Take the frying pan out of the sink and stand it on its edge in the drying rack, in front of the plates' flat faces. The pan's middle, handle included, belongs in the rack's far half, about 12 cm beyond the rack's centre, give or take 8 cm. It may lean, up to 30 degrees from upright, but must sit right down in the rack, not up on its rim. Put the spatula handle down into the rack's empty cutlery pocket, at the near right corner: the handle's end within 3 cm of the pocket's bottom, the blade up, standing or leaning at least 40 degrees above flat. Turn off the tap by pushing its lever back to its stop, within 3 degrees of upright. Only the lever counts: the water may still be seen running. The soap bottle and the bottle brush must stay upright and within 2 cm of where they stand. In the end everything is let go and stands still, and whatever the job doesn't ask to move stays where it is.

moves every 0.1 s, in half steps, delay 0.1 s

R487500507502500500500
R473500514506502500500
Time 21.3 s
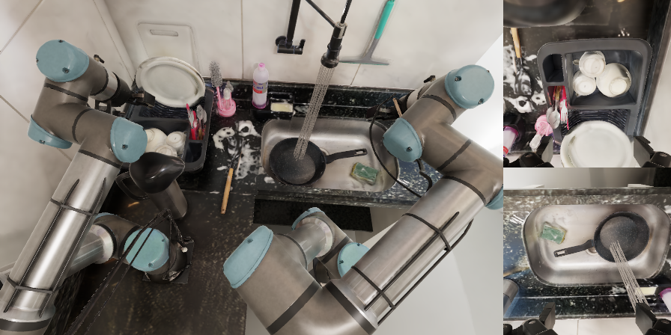C561 R598657377502588547400498508088 L416657390504589546400500508088

R448500526510504497487
R427500536516504497487
R399500548522506496474
R376500558526506496474
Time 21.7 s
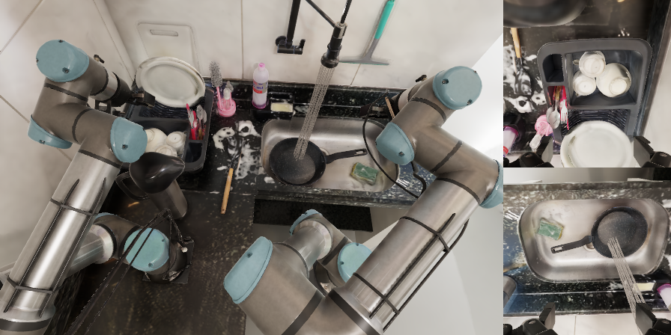C561 R593657380503586550400498509084 L416657390504589546400500508088

R351498570532508493467
R334498577534510493472
R320498587538510493465
R315498591540512495470
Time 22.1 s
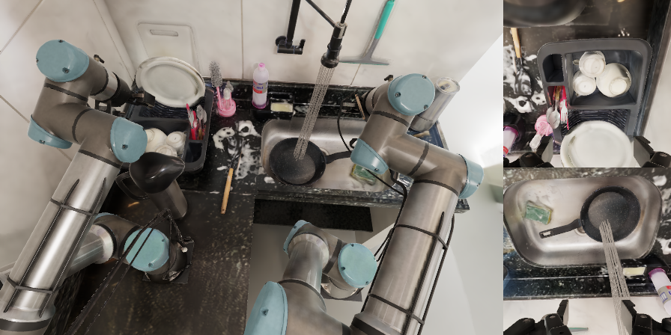C561 R577657388507580560401500512058 L416657390504589546400500508088

R316500603542514493464
R318500611544514493471
R334504630548518492468
R347506643549520490475
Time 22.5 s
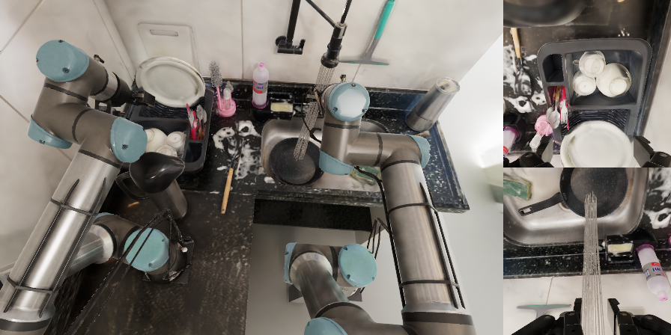C561 R556657400514569571402501518028 L416657390504589546400500508088

R378512662549524488476
R408512678549526488482
R451518688547528486488
R485522694545530486493
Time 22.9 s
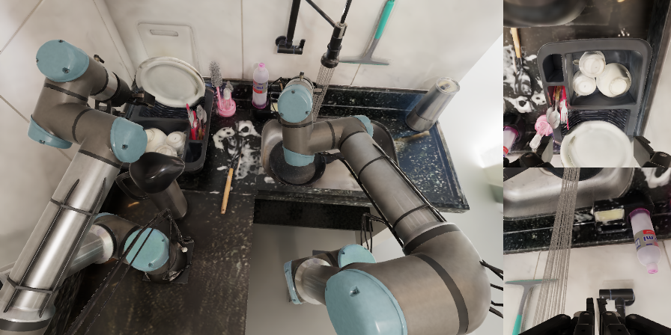C561 R541658419524553582404502527005 L416657390504589546400500508088

R511524688539528487500
R526524678535528487500
R530522656531524489500
R533520638527522490500
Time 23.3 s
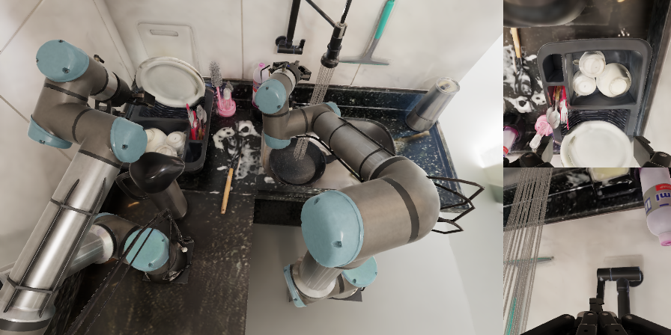C561 R540660442536536586408501538000 L416657390504589546400500508088

R529516608521518492500
R523512586516514495500
R517508557510510497500
R511506535506506498500
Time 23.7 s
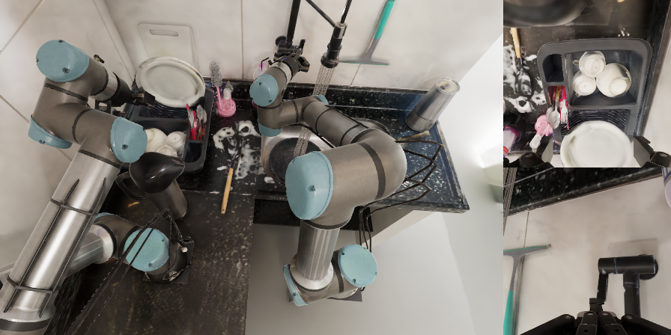C561 R544662456544527586411500545000 L416657390504589546400500508088

R506504520
R503502510
R502500504
hold
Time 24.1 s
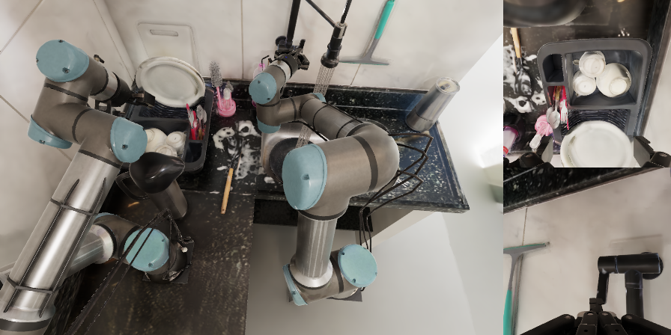C561 R545663459546525585412500547000 L416657390504589546400500508088

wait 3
R503504514
R506510528
R512518549
R518524569
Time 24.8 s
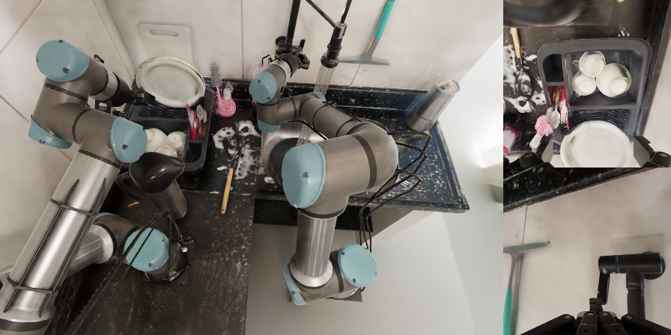C561 R545663461546525585412500548000 L416657390504589546400500508088

R520526575
R520526577
R515520567
R511514557
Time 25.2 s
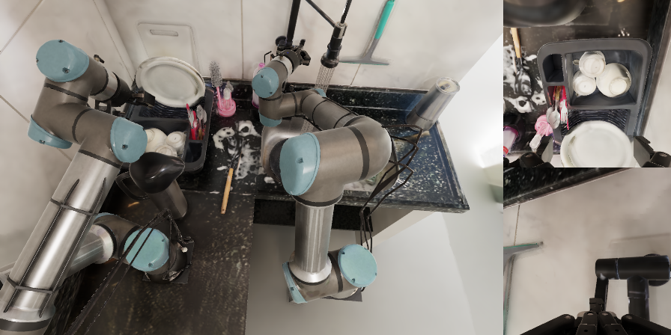C561 R548666469546525585412500548000 L416657390504589546400500508088

R508510548
R505506540
R505504532
R502504526
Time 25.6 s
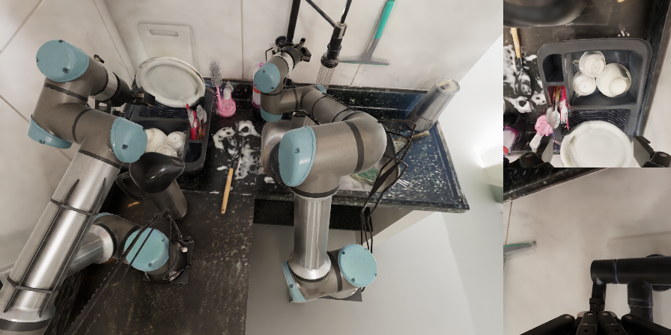C561 R549667475546524585412500548000 L416657390504589546400500508088

R502502520
R499502516
R499502512
R499502510
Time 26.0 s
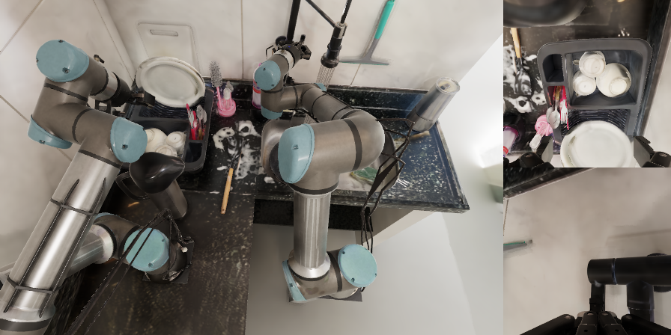C561 R549667478546524585412500548000 L416657390504589546400500508088

R499502510
R501502510
R501502508
R501502508
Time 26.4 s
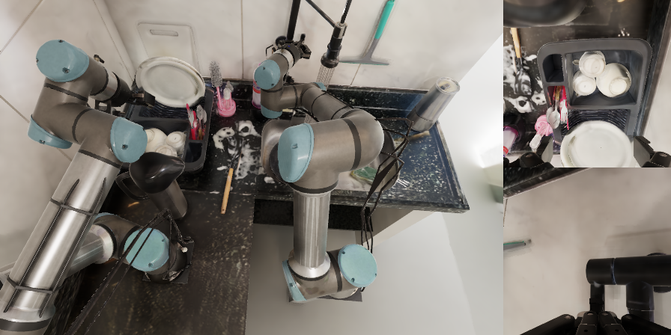C561 R549667479546524585412500548000 L416657390504589546400500508088

R500500500
R500500500
R500500504
R500500504
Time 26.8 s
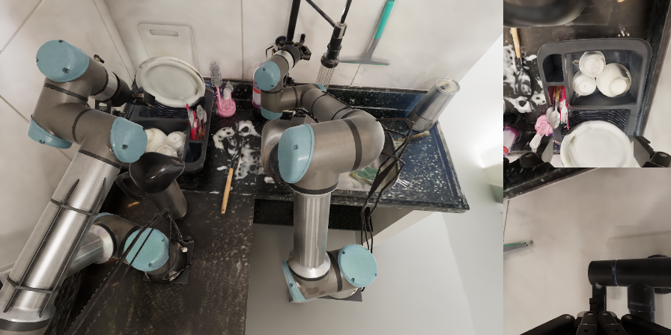C561 R549668478546525585412500548000 L416657390504589546400500508088

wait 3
R491498489
R484494475
R472488448
R460478425
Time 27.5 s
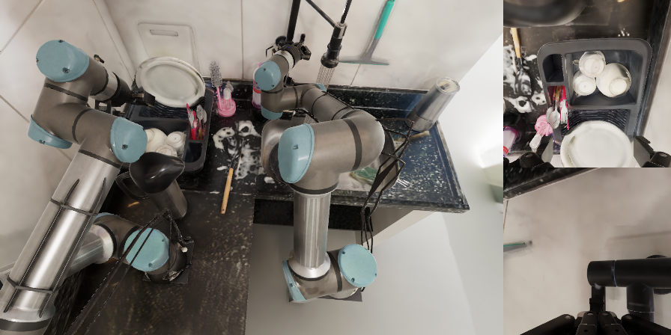C561 R549668477546525585412500547000 L416657390504589546400500508088

R447474394496500502500
R439474368492498505500
R433476343487498507500
R430478321481496510500
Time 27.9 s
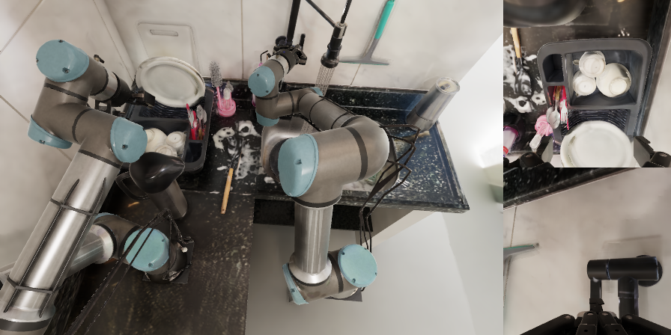C561 R543665466545526585412500547000 L416657390504589546400500508088

R436486306473498514500
R444494296469500518500
R480514295460508527514
R514532294453514534510
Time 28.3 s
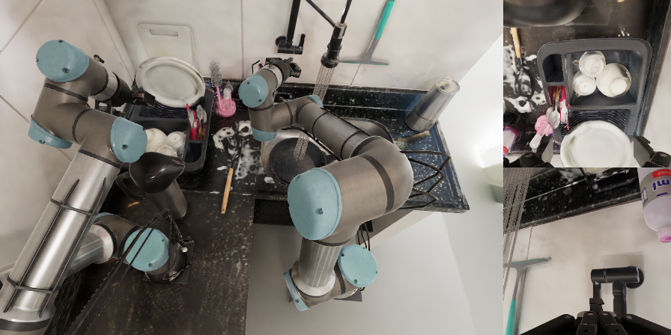C561 R535663444543537582411500546000 L416657390504589546400500508088

R561554311445524542521
R596572326442530547521
R628584347440536549525
R646592364440540551520
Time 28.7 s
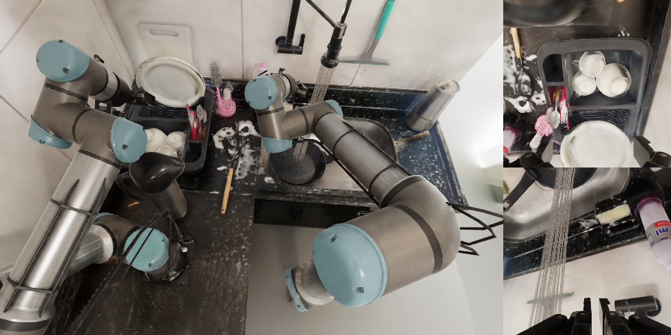C561 R540668422541560569415497553014 L416657390504589546400500508088

R655602385440542553526
R661610401442544553521
R656624421446544554522
R654636438448544556517
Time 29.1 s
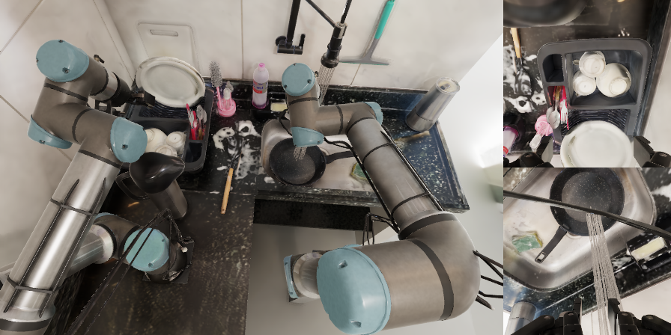C561 R559680409535583544426495568035 L416657390504589546400500508088

R643648459454544556516
R636658475456544556512
R626668496462542555511
R617674511466542555507
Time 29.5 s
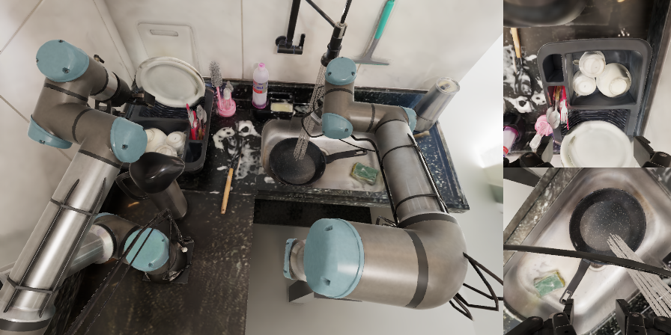C561 R577698403520596521441495581051 L416657390504589546400500508088

R606680526470540553506
R599684536474540550500
R592686547478538548500
R587686555480538548500
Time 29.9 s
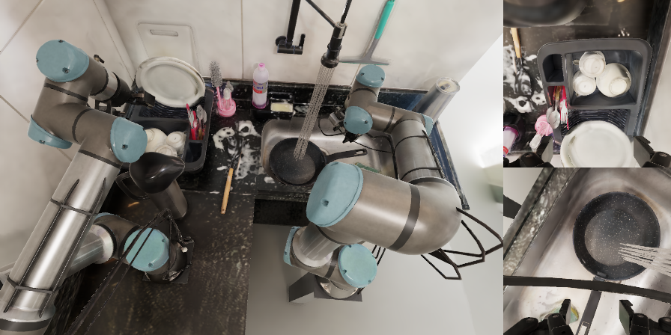C561 R590719406501600506457495590057 L416657390504589546400500508088

R581686560482536546500
R579688562482536546500
R573678562483534543500
R571670559485532541500
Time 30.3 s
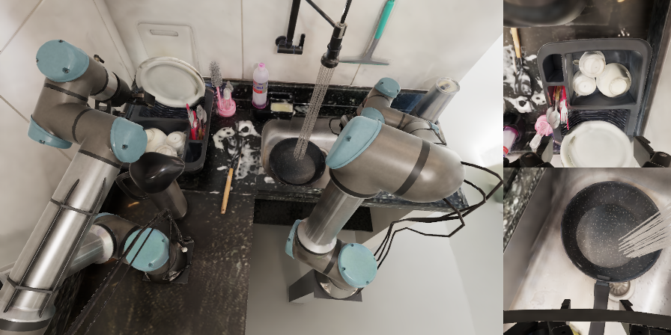C561 R600741413482598499472496596057 L416657390504589546400500508088

R562650553487528537500
R554632546488526531500
R543606537490520525500
R532584528491516519500
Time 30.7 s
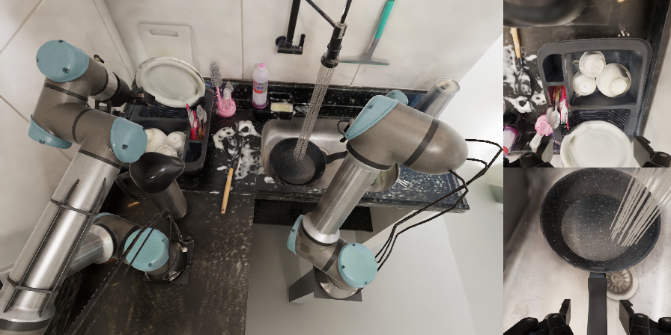C561 R608760420466594496484498599057 L416657390504589546400500508088

R522556518495510512500
R513534511497506508500
R506518506498504504500
R502508502
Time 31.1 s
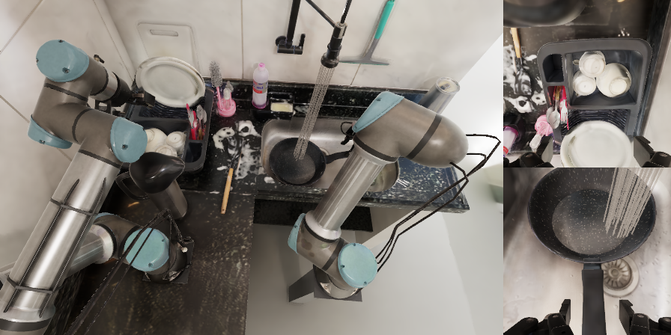C561 R611768423460592496489500599057 L416657390504589546400500508088

R502504500
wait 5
R494510500
R488522501
R478542500
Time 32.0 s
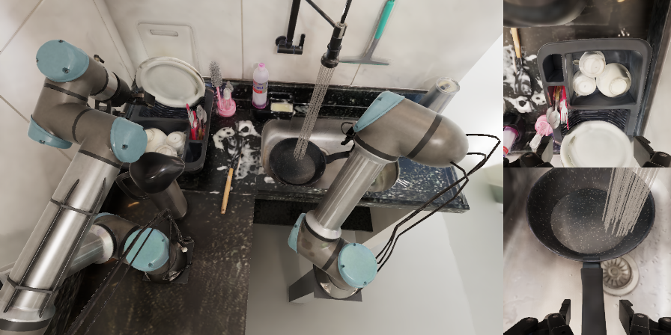C561 R611769423459591496491500600057 L416657390504589546400500508088

R468558499
R464568497
R462574497
R461572495
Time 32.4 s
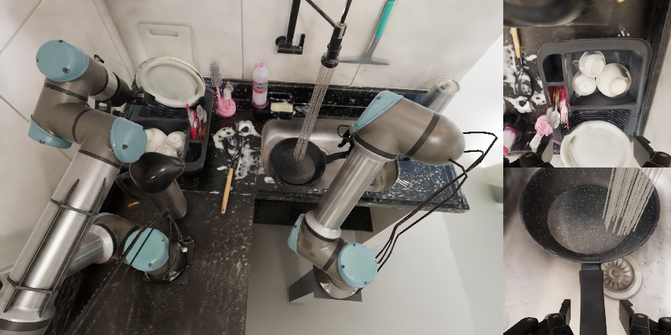C561 R608776423460591496491500600057 L416657390504589546400500508088

R463568495
R470560496
R474552496
R480538498
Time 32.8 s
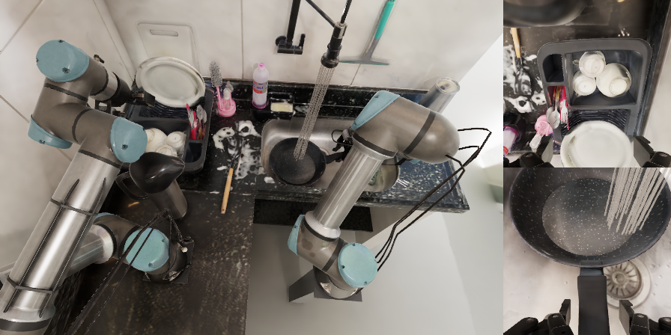C561 R604784422460591496491500600057 L416657390504589546400500508088

R486524497
R492514499500500502460
R494508498500500502460
R496504498500500500460
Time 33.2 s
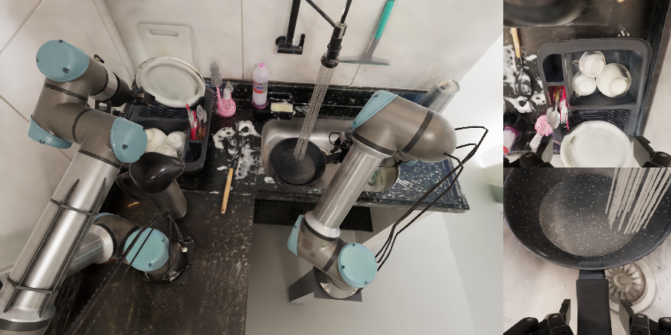C561 R603786422459591496491500600057 L416657390504589546400500508088

R498502498
R498502498500500500460
R498500498500500500463
R498500498500500500463
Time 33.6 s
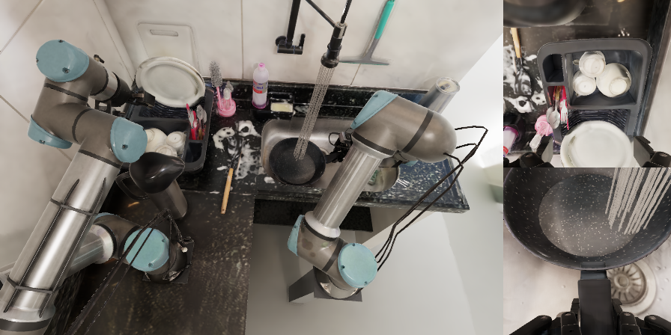C561 R602787422459591496491500600037 L416657390504589546400500508088

R498500498500500500463
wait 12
R498482500500500496490
R496466500499500492490
R494438498501500486490
R492414501503500482490
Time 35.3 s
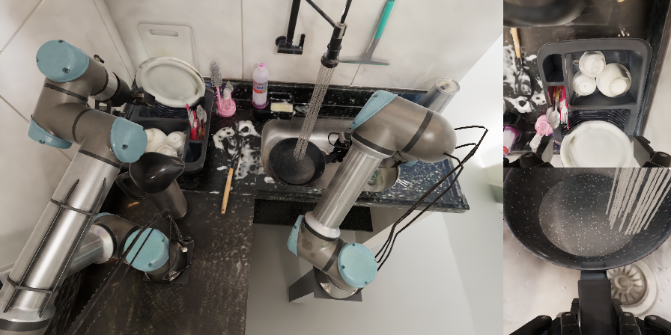C561 R602786422460592496491500600037 L416657390504589546400500508088

R490396501502500478490
R488384499502500474490
R488378499504498472490
R488374499504498472490
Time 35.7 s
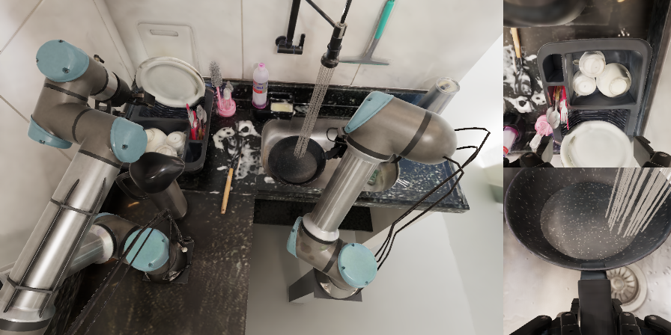C561 R601773422470595497491500600037 L416657390504589546400500508088

R492370497504496472490
R494368496504494474490
R498364494506492473490
R499362492506490473490
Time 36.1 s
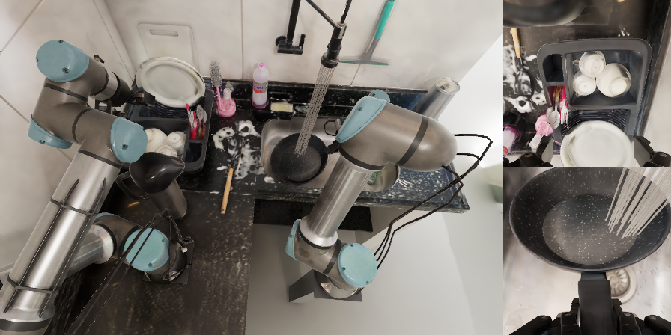C561 R600760422480598498489500599037 L416657390504589546400500508088

R503356492506486473490
R507352489508482473490
R511342487508478471490
R515336485508474471490
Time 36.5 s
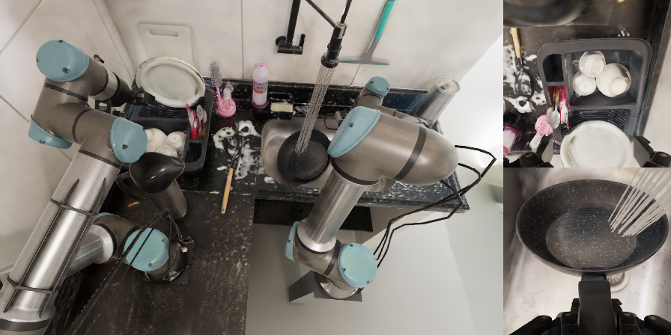C561 R600744420490600499484499599037 L416657390504589546400500508088

R519326482510470471490 L494492494498500500500
R521318480510466471490 L489484489494500500500
R516312475514460471490 L480472478490500501500
R510308469516456471490 L474462472488500501500
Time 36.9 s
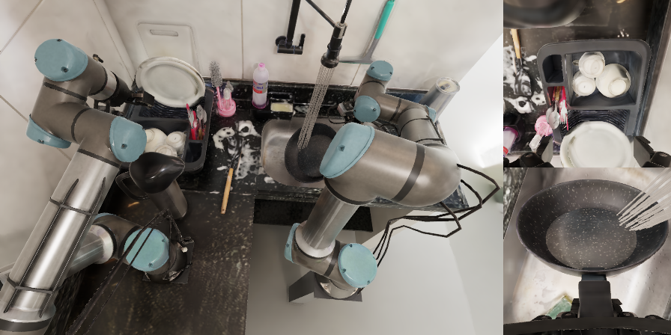C561 R602724418502600502472498596037 L416657389504589545400500508088

R497308460518452471490 L463448461482500501500
R486308455520450470490 L454436451480500502500
R470312446524446470490 L443422440474500502500
R457316439528444472490 L436412433472500502500
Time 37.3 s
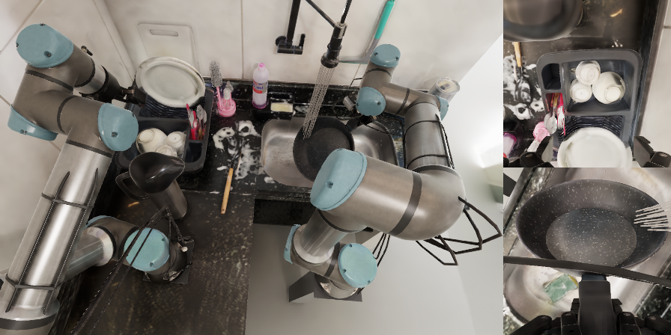C561 R602702414512599511454496589037 L412651385503592539400500508088

R442326430530440474490 L432404427468500503500
R430334425532440475490 L430400425468498503500
R417342420534438475490 L428398423468498503500
R407346419536436477490 L428398423468498501500
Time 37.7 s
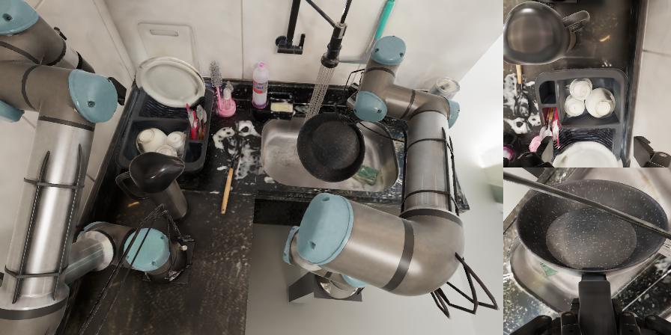C561 R596681407519595526433493574037 L404640377502596528400500508088

R403352417536436479490 L432404427468500501500
R401358416536438479490 L436410431470500500500
R408370423533442481490 L445422440474500500500
R416384428531448484490 L454432448478500502500
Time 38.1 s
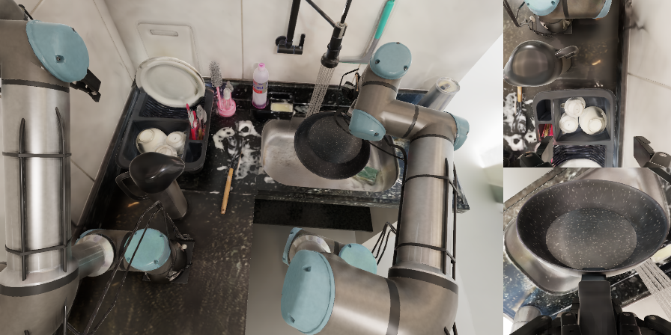C561 R583661396517587546414490550037 L395627367501599514400500508088

R431404441525458486490 L463446459482500501500
R444424452521466488490 L469456466486500501500
R463448467513478493490 L478470476490500501500
R476466480510486495490 L485480485494500500500
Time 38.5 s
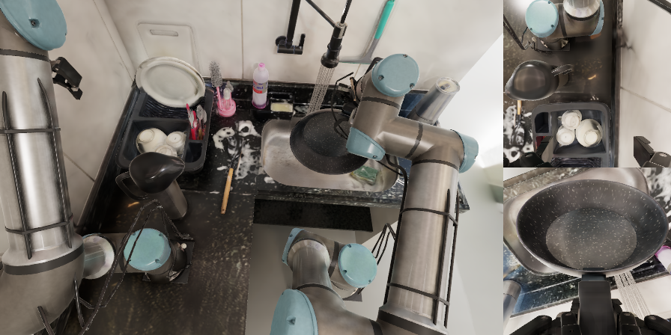C561 R576652390513582556407491535037 L391621363501600507400501508088

R487480489506492498490 L491490491
R494488494 L496494496
R498494496
R500494498
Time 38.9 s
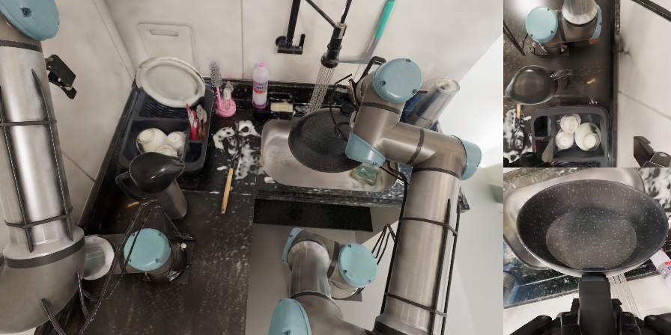C561 R574649388511580559405491530037 L389619361501600505400501508088

R500496498
hold
hold
hold
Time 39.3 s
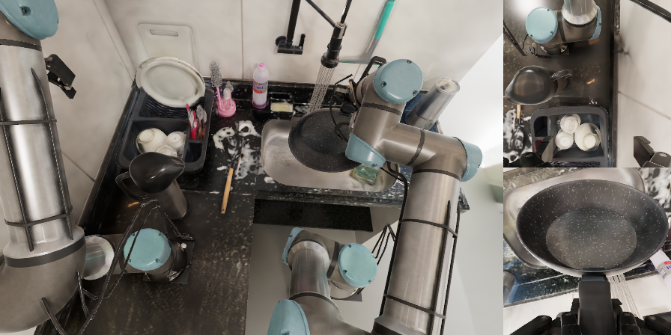C561 R573648388511579560405491530037 L389619361501600505400500508088

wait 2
R487496507
R471492514500498502490
R444482527502496504490
R419472537506494504490
R388462551508490505490
R361454563511488507490
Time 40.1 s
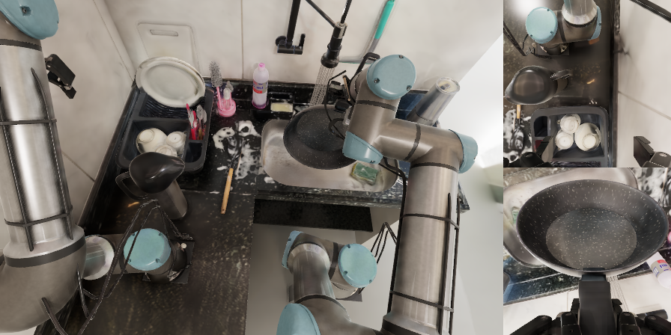C561 R566646391509579561405489528037 L389619361501600505400500508088

R335446573513486509490
R318442581513484511490
R306440586513484511490
R301440590513484511490
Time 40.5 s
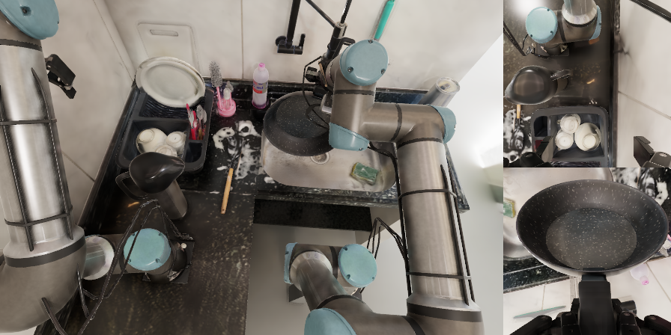C561 R550641399503576565404485523037 L389619361501600505400500508088

R299442592513486511490
R297444594513486509490
R297448598513488509490
R297452602513488507490
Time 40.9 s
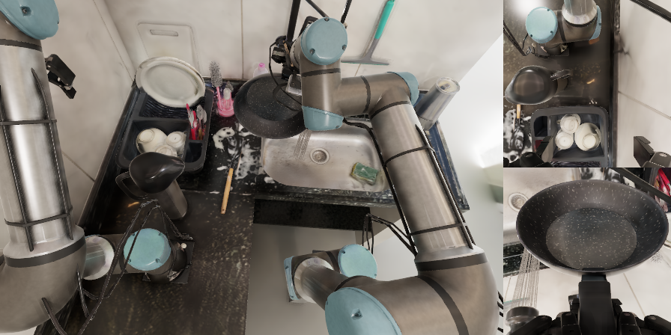C561 R526634410496573569403480516037 L389619361501600505400500508088

R298458606513490507490
R298462608512492505490
R300468612510494503490
R302474614510496501490
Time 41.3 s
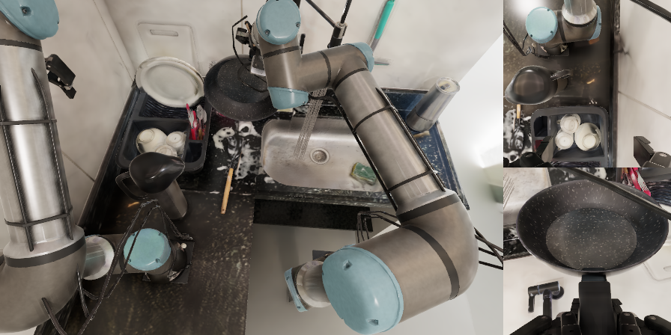C561 R503628423491569572403477510037 L389619361501600505400500508088

R304482614508498501490
R308488614508498501490
R314500607506500500490
R317508601
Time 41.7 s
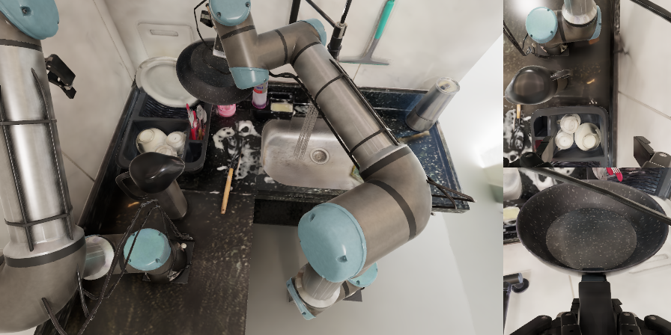C561 R479626437490566574403476508037 L389619361501600505400500508088

R323520590
R326530582
R331548570
R336560559
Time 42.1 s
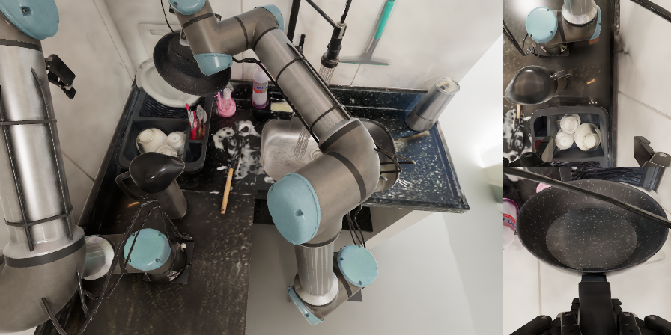C561 R458627448490565575403476508037 L389619361501600505400500508088

R347576546498500500490
R359588537
R380600530496500500490
R400610524
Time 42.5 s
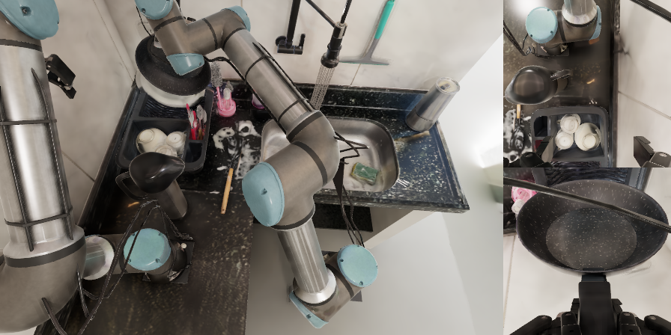C561 R439635455490566575403476508037 L389619361501600505400500508088

R427618520494500500490
R451624516
R469620514
R483616511494500500490
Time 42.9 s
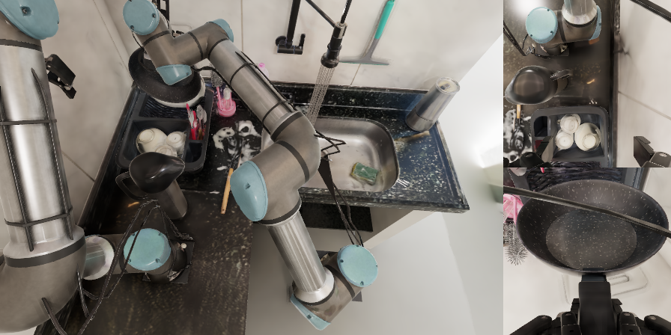C561 R430649457490567574403476509037 L389619361501600505400500508088

R489608513492500501490
R493598515490500501490
R498590520490500501490
R500582522488500501490
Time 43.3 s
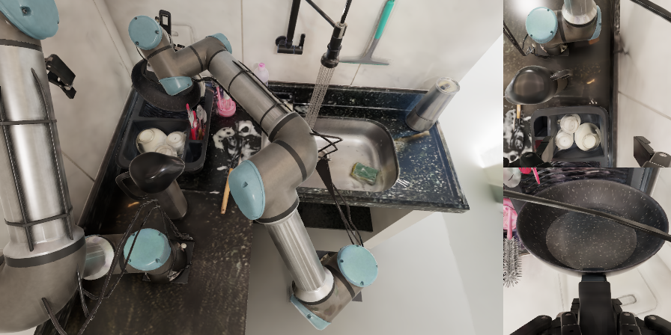C561 R428662459489569572403476509037 L389619361501600505400500508088

R502574524488500501490
R502566524488500501490
R502558522488500501490
R502550522490500501490
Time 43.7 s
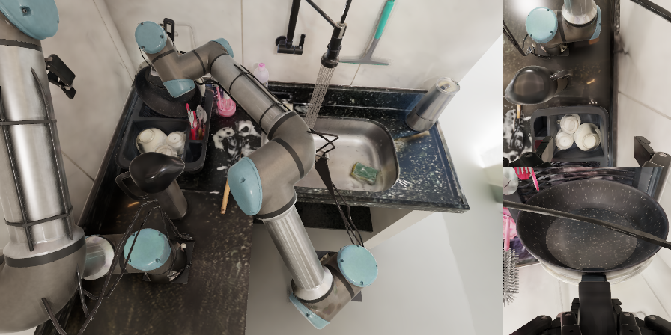C561 R428671462489572568404476510037 L389619361501600505400500508088

R502540520490500501490
R502536520490500501490
R502532520490500501490
R502530520492500501490
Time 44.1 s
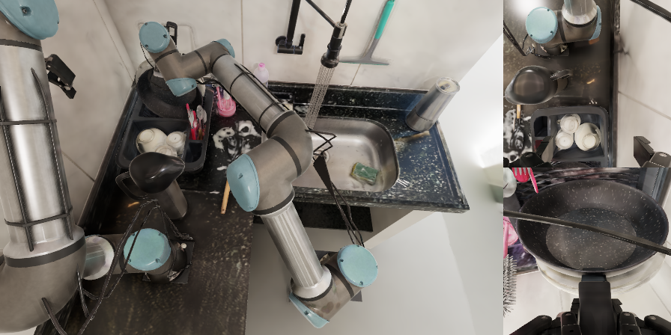C561 R428676464489575565404476511037 L389619361501600505400500508088

R502530522492500501490
R502530522492500501490
R501522516494500500490
R501516512
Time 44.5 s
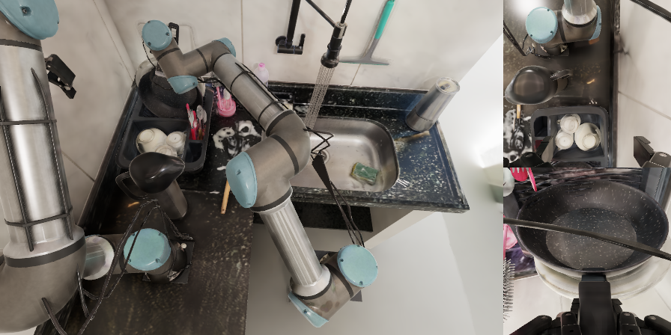C561 R428680466488577563404476512037 L389619361501600505400500508088

R500508506
R502504504
R502502502
hold
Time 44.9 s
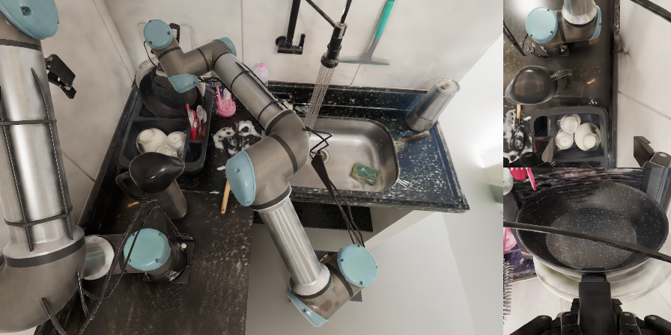C561 R428681467488578562404476512037 L389619361501600505400500508088

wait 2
R500502500500500498521
R500500498500500498521
R500500498500500500521
R500500498500500500521
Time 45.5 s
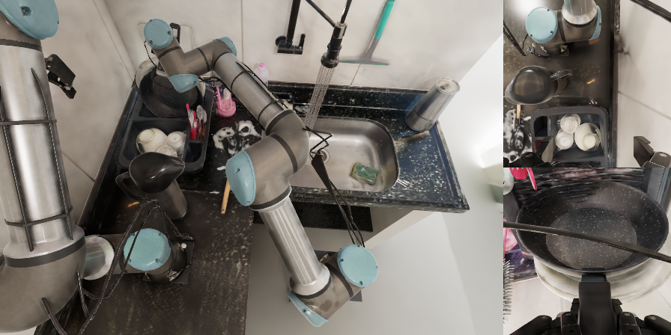C561 R429681468489578561404476513037 L389619361501600505400500508088

R498500498500500500521
R498502498500500500506
R499498482
R499496468
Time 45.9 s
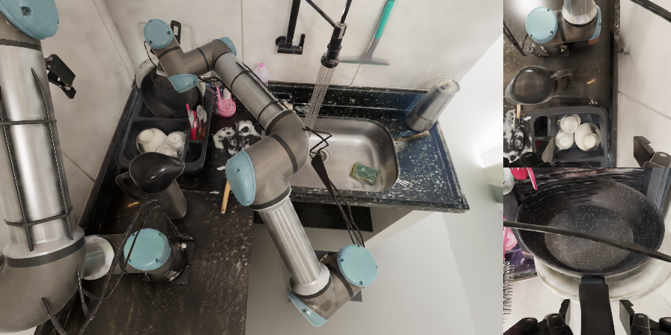C561 R429681467489578562404476512058 L389619361501600505400500508088

R499488436
R501482410
R515486384488498499500
R530490367480498498500
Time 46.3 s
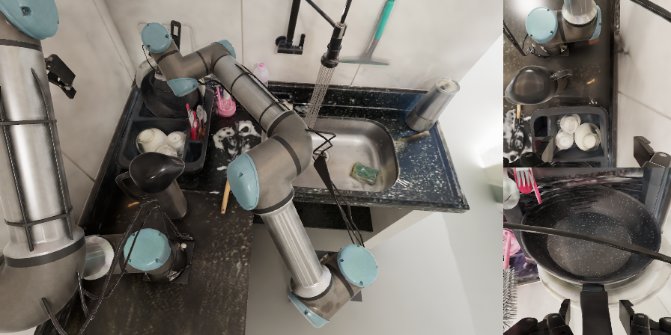C561 R428680459489578561404476513058 L389619361501600505400500508088

R555502355463496495500
R572512348451494494500
R594524342439494493494
R612532339429492492494
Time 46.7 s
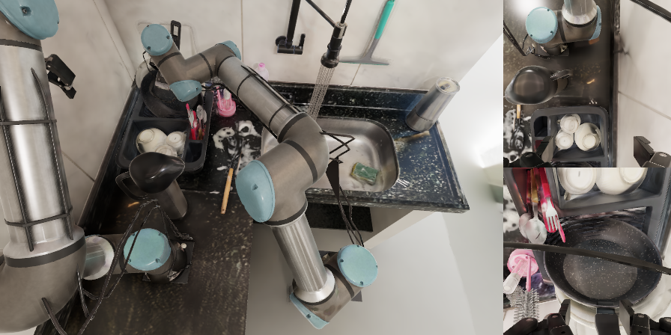C561 R433680444489585551403480514058 L389619361501600505400500508088

R625542334419492490491
R635550331413492491491
R639566332413492491492
R639578334413492491495
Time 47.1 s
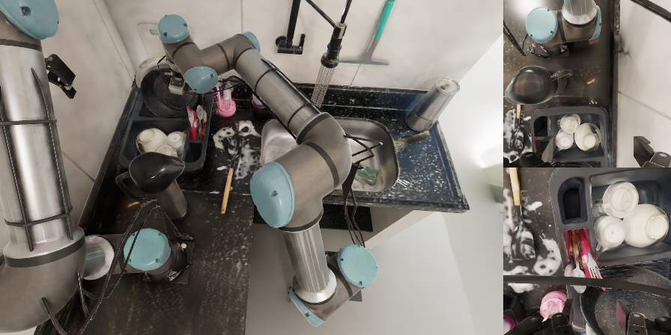C561 R450686423492598517402490515051 L389619361501600505400500508088

R632602345421492494495
R625622356427494496500
R610648375440496497500
R598666392450498500500
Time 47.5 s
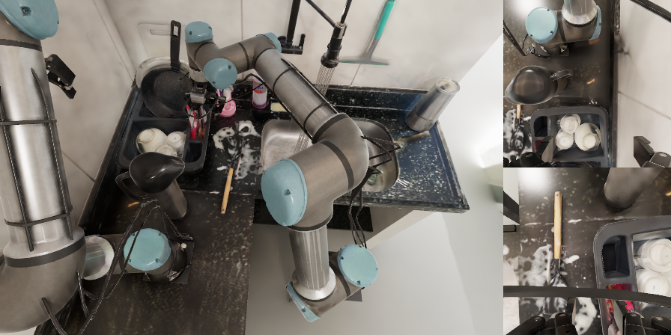C561 R464697407495599488401497514046 L389619361501600505400500508088

R583676409462498501500
R572680424470500502500
R559664439476500502500
R550648448482500501500
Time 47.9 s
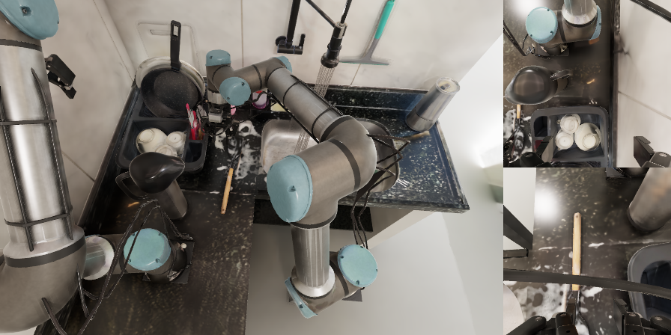C561 R475720394496595469401500514045 L389619361501600505400500508088

R539618461486500501500
R530596470488500501500
R521564480492500503500
R511540487
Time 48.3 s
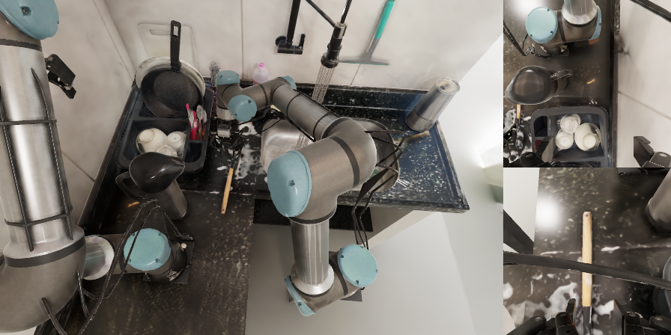C561 R479733390495593464401500514045 L389619361501600505400500508088

R507522493
R504512498
R502506500
R500504500
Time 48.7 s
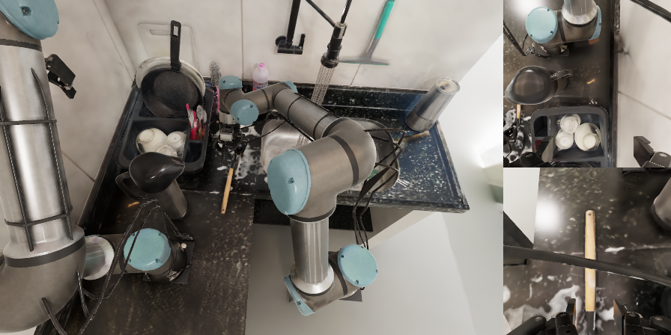C561 R480736389495593463401500513045 L389619361501600505400500508088

hold
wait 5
R500512496
R499524490
R498548480500500498493
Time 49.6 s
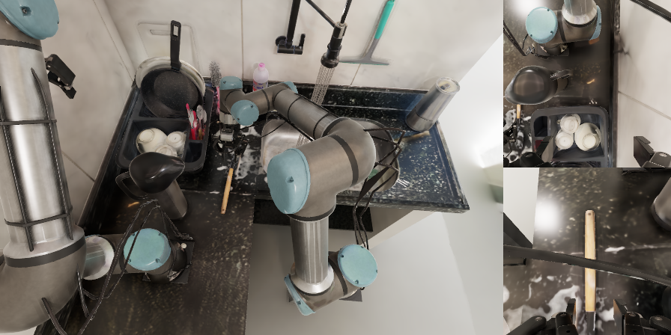C561 R480737389494592462401499514045 L389619361501600505400500508088

R498568472500500498493
R497578468500500498490
R497582466500500500490
R497578468500500500494
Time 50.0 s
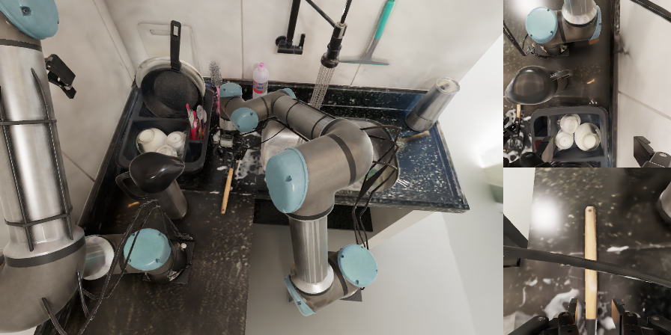C561 R480745386495592462401500514038 L389619361501600505400500508088

R498572470
R498562474
R498554476
R499538482
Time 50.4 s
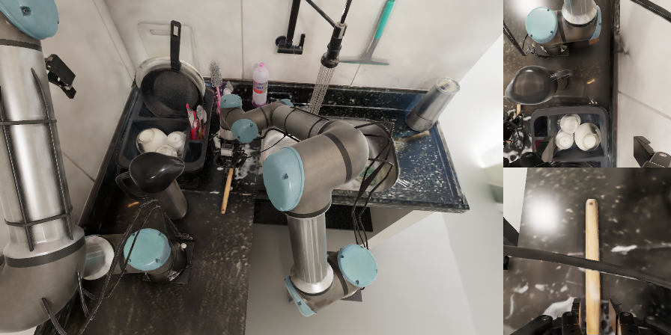C561 R480752383495592462401500514035 L389619361501600505400500508088

R499524488
R499514492500500500465
R500508496500500500465
R498504498500500500465
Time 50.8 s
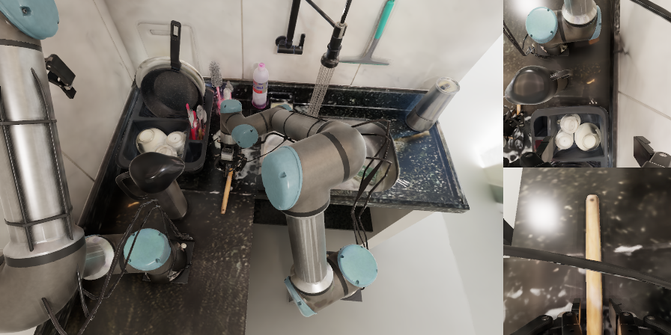C561 R480756381495592462401500514035 L389619361501600505400500508088

hold
R498500500500500500474
R500498500500500500481
R500498500500500500481
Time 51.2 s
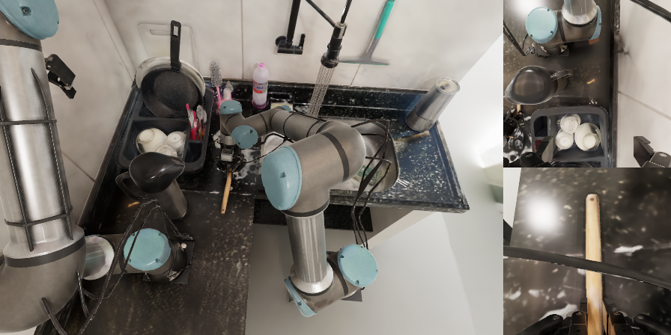C561 R480757381494593462401500514019 L389619361501600505400500508088

R500498500500500500481
R500484500
R500468500
R500438500
R500412504
R496386506506496504490
R493368509510492505490
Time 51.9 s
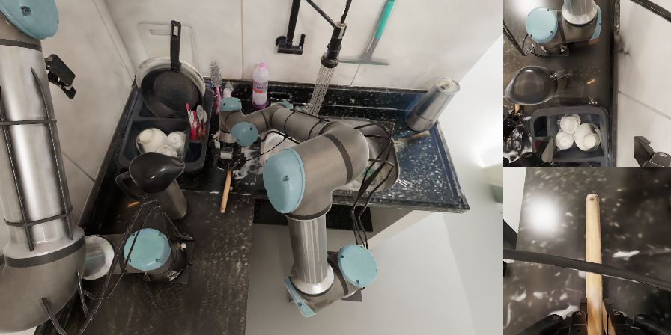C561 R480751380495592462401500514019 L389619361501600505400500508088

R485354513521482512490
R479346518531472516490
R474342522542464521490
R470340524548458524490
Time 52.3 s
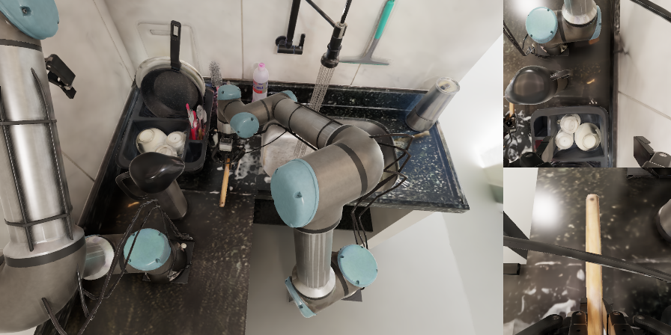C561 R478735382493595468400495508019 L389619361501600505400500508088

R464340529554452528490
R462342529557450530490
R458346531561446531490
R456348532563444533490
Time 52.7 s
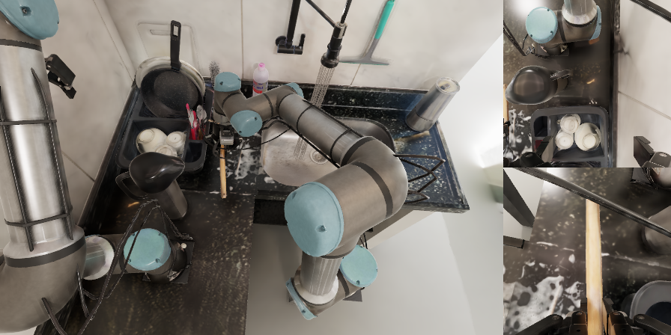C561 R474717385486598487402485487019 L389619361501600505400500508088

R450354532565442533490
R444360531567442535490
R436372531567442535490
R430384530567442535490
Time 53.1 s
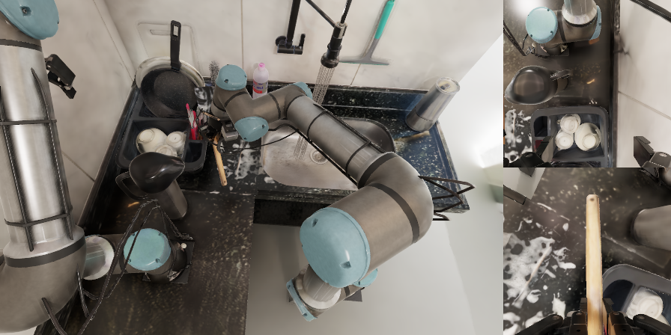C561 R468700389473596508411478459019 L389619361501600505400500508088

R422402528567442535490
R414416527567442535490
R402438524567442535490
R391456523567442533490
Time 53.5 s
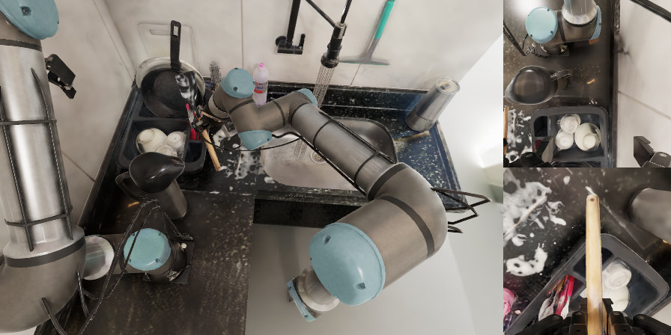C561 R459688393455586524427481434019 L389619361501600505400500508088

R387474521563444531490
R387488519561446529490
R397496516552454526490
R409498513546458524490
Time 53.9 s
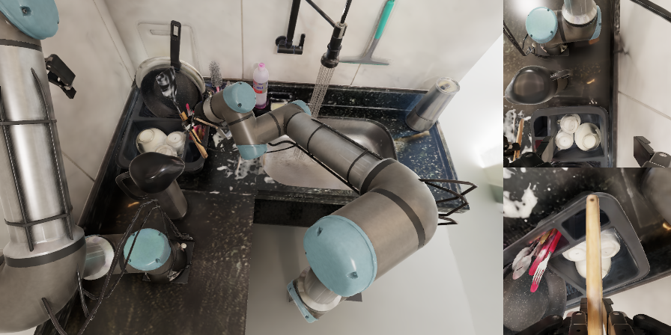C561 R445684395438571533447493416019 L389619361501600505400500508088

R429500510538468519490
R442500507529474516490
R462500505519484511490
R476500504513490507490
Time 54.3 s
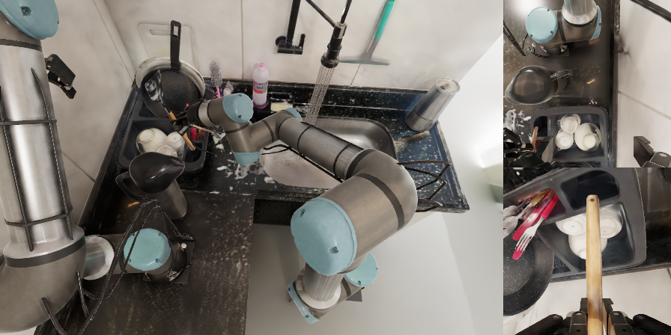C561 R436684397427560534460503408019 L389619361501600505400500508088

R488500503506494504490
R494498500
hold
hold
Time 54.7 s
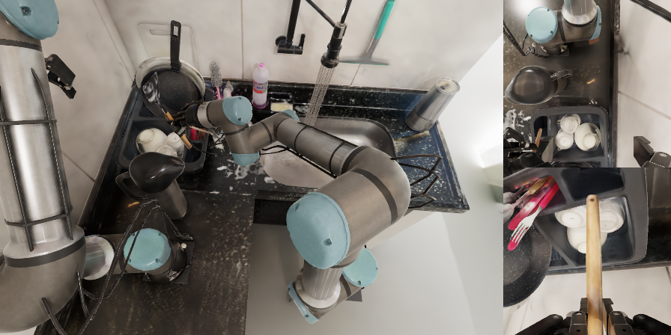C561 R434684397425557533463506407019 L389619361501600505400500508088

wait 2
R504514502
R508528501
R512552501
R516576499
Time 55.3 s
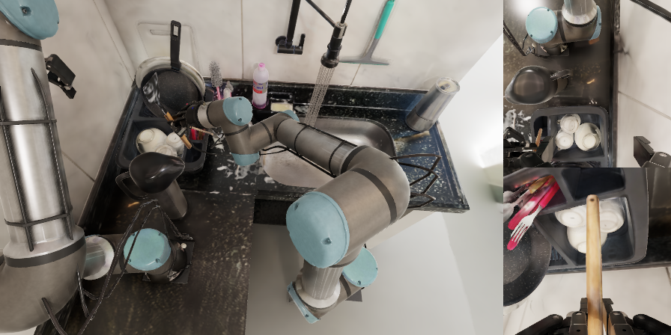C561 R434685397425557533464506407019 L389619361501600505400500508088

R518590499
R518600497
R516602497
R514604497
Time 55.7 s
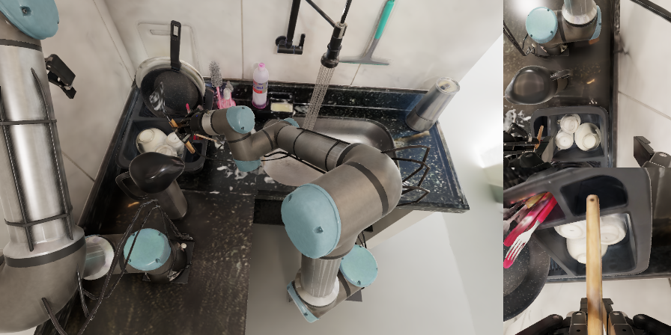C561 R436695397425557533464506407019 L389619361501600505400500508088

R512594497
R510586499
R508574499
R506564500
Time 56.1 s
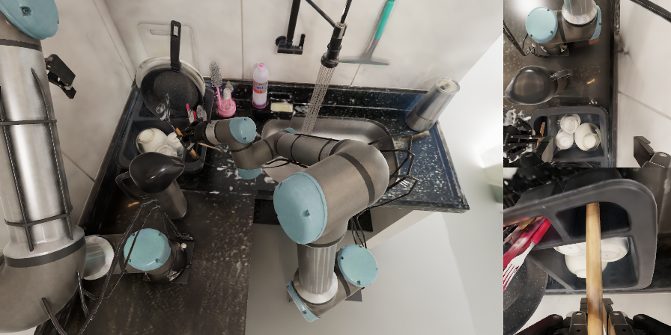C561 R437707397425557533464506407019 L389619361501600505400500508088

R506556500
R504550500
R504536498
R502526498
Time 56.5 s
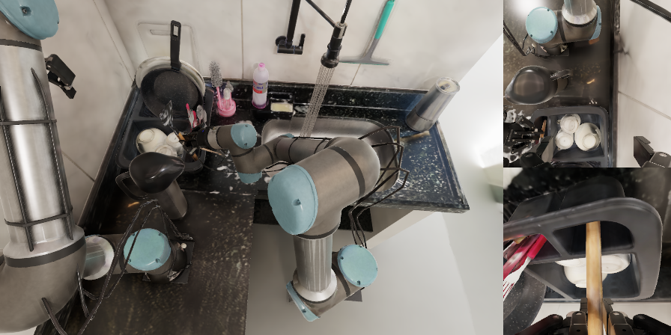C561 R437713397425557533464506407019 L389619361501600505400500508088

R502516498
R502508500
R502506500
hold
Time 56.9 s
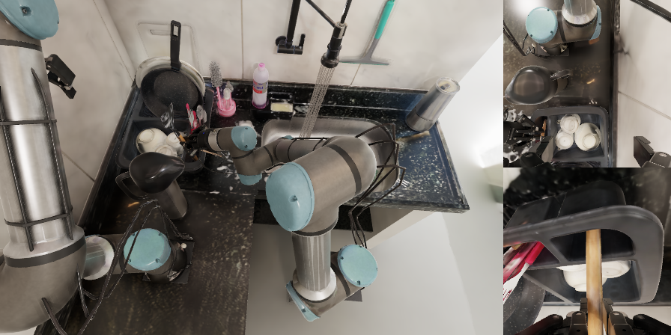C561 R438715397425557533464506407019 L389619361501600505400500508088

hold
hold
hold
hold
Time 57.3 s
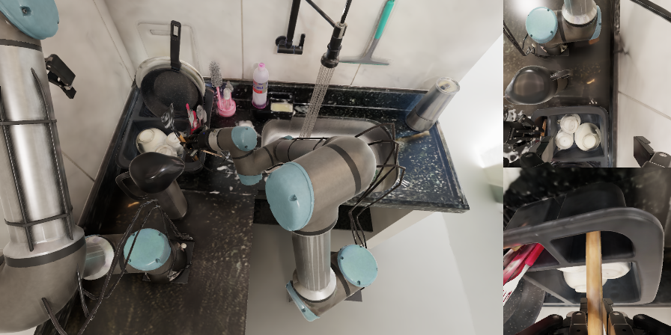C561 R438716397425557533464506407019 L389619361501600505400500508088

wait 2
R500498500500500500536
R500498500500500500536
R500498500500500500536
R500498500500500500536
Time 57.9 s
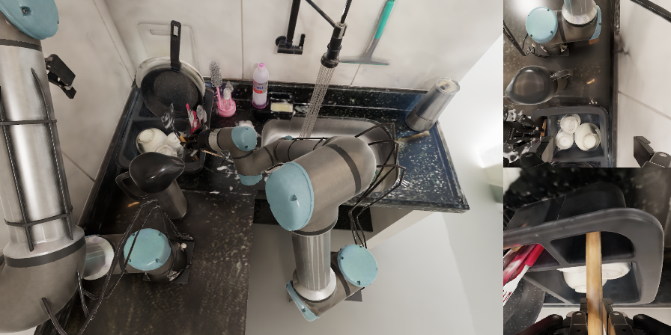C561 R438716397425557533464506407023 L389619361501600505400500508088

R500498500500500500532
R500498500500500500516
R512490495
R523482490
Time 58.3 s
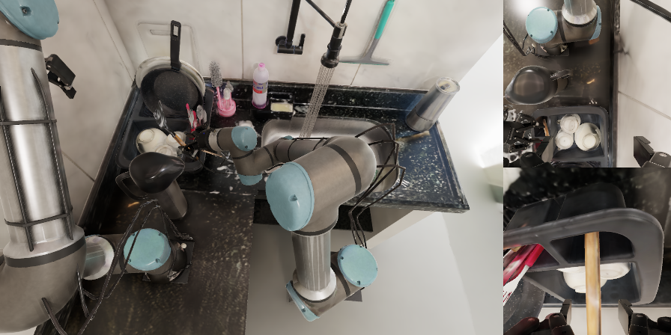C561 R438716397425557533463506407055 L389619361501600505400500508088

R547470480
R568458473
R587446465
R601438460
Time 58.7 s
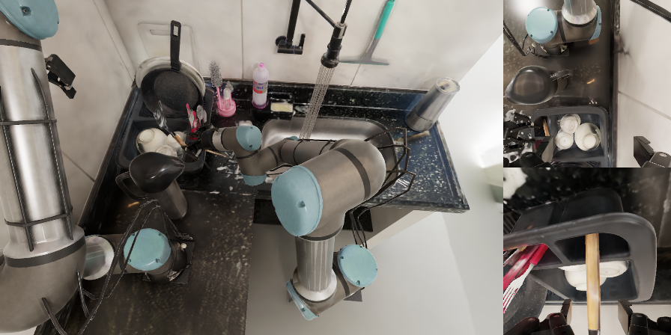C561 R443712395425557533463506407055 L389619361501600505400500508088

R603436458
R601438458
R585448463
R572458470
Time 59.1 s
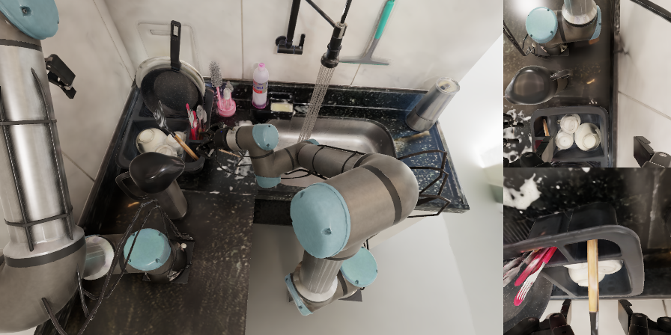C561 R455704390425557533463506407055 L389619361501600505400500508088

R549472480
R531484487
R517492493
R508498495
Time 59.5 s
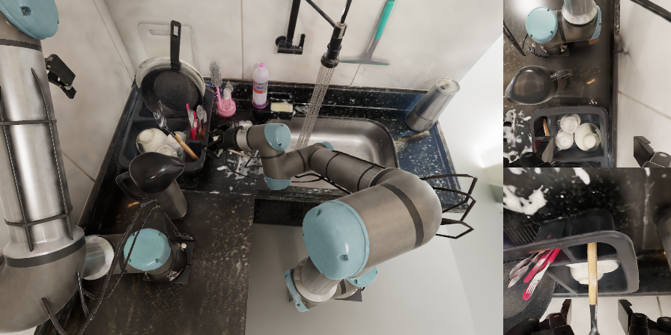C561 R461700387425557533463506407055 L389619361501600505400500508088

R504500498
hold
hold
hold
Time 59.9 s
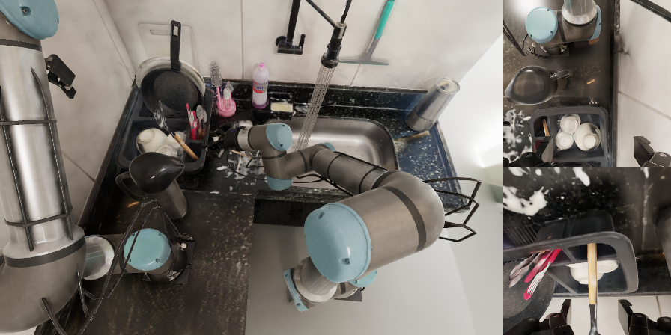C561 R462700387425557533463506407055 L389619361501600505400500508088

hold
hold
hold
hold
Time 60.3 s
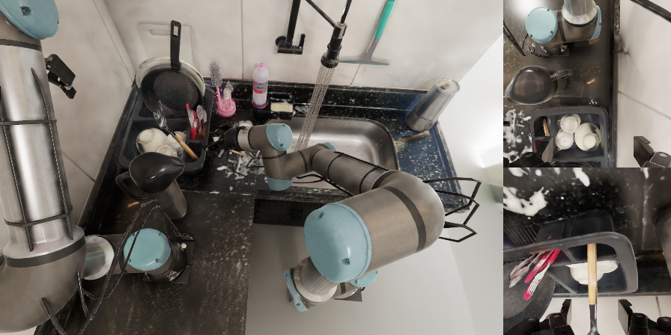C561 R462700387425557533464506407055 L389619361501600505400500508088

hold
hold
hold
hold
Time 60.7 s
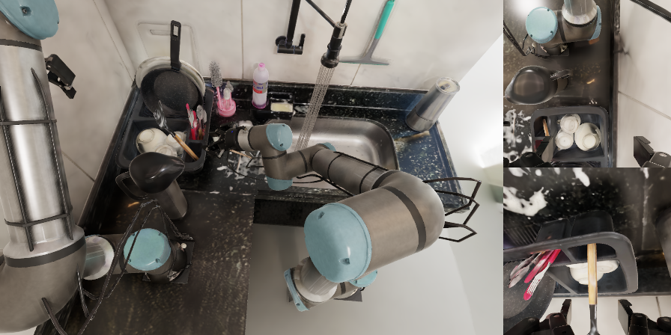C561 R462700387425557533464506407055 L389619361501600505400500508088

hold
hold
hold
hold
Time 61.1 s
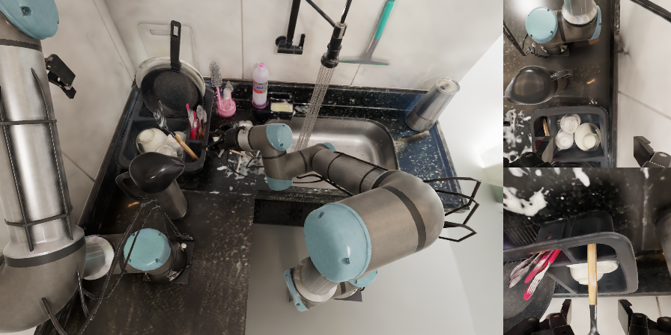C561 R462700387425557533464506407055 L389619361501600505400500508088

done
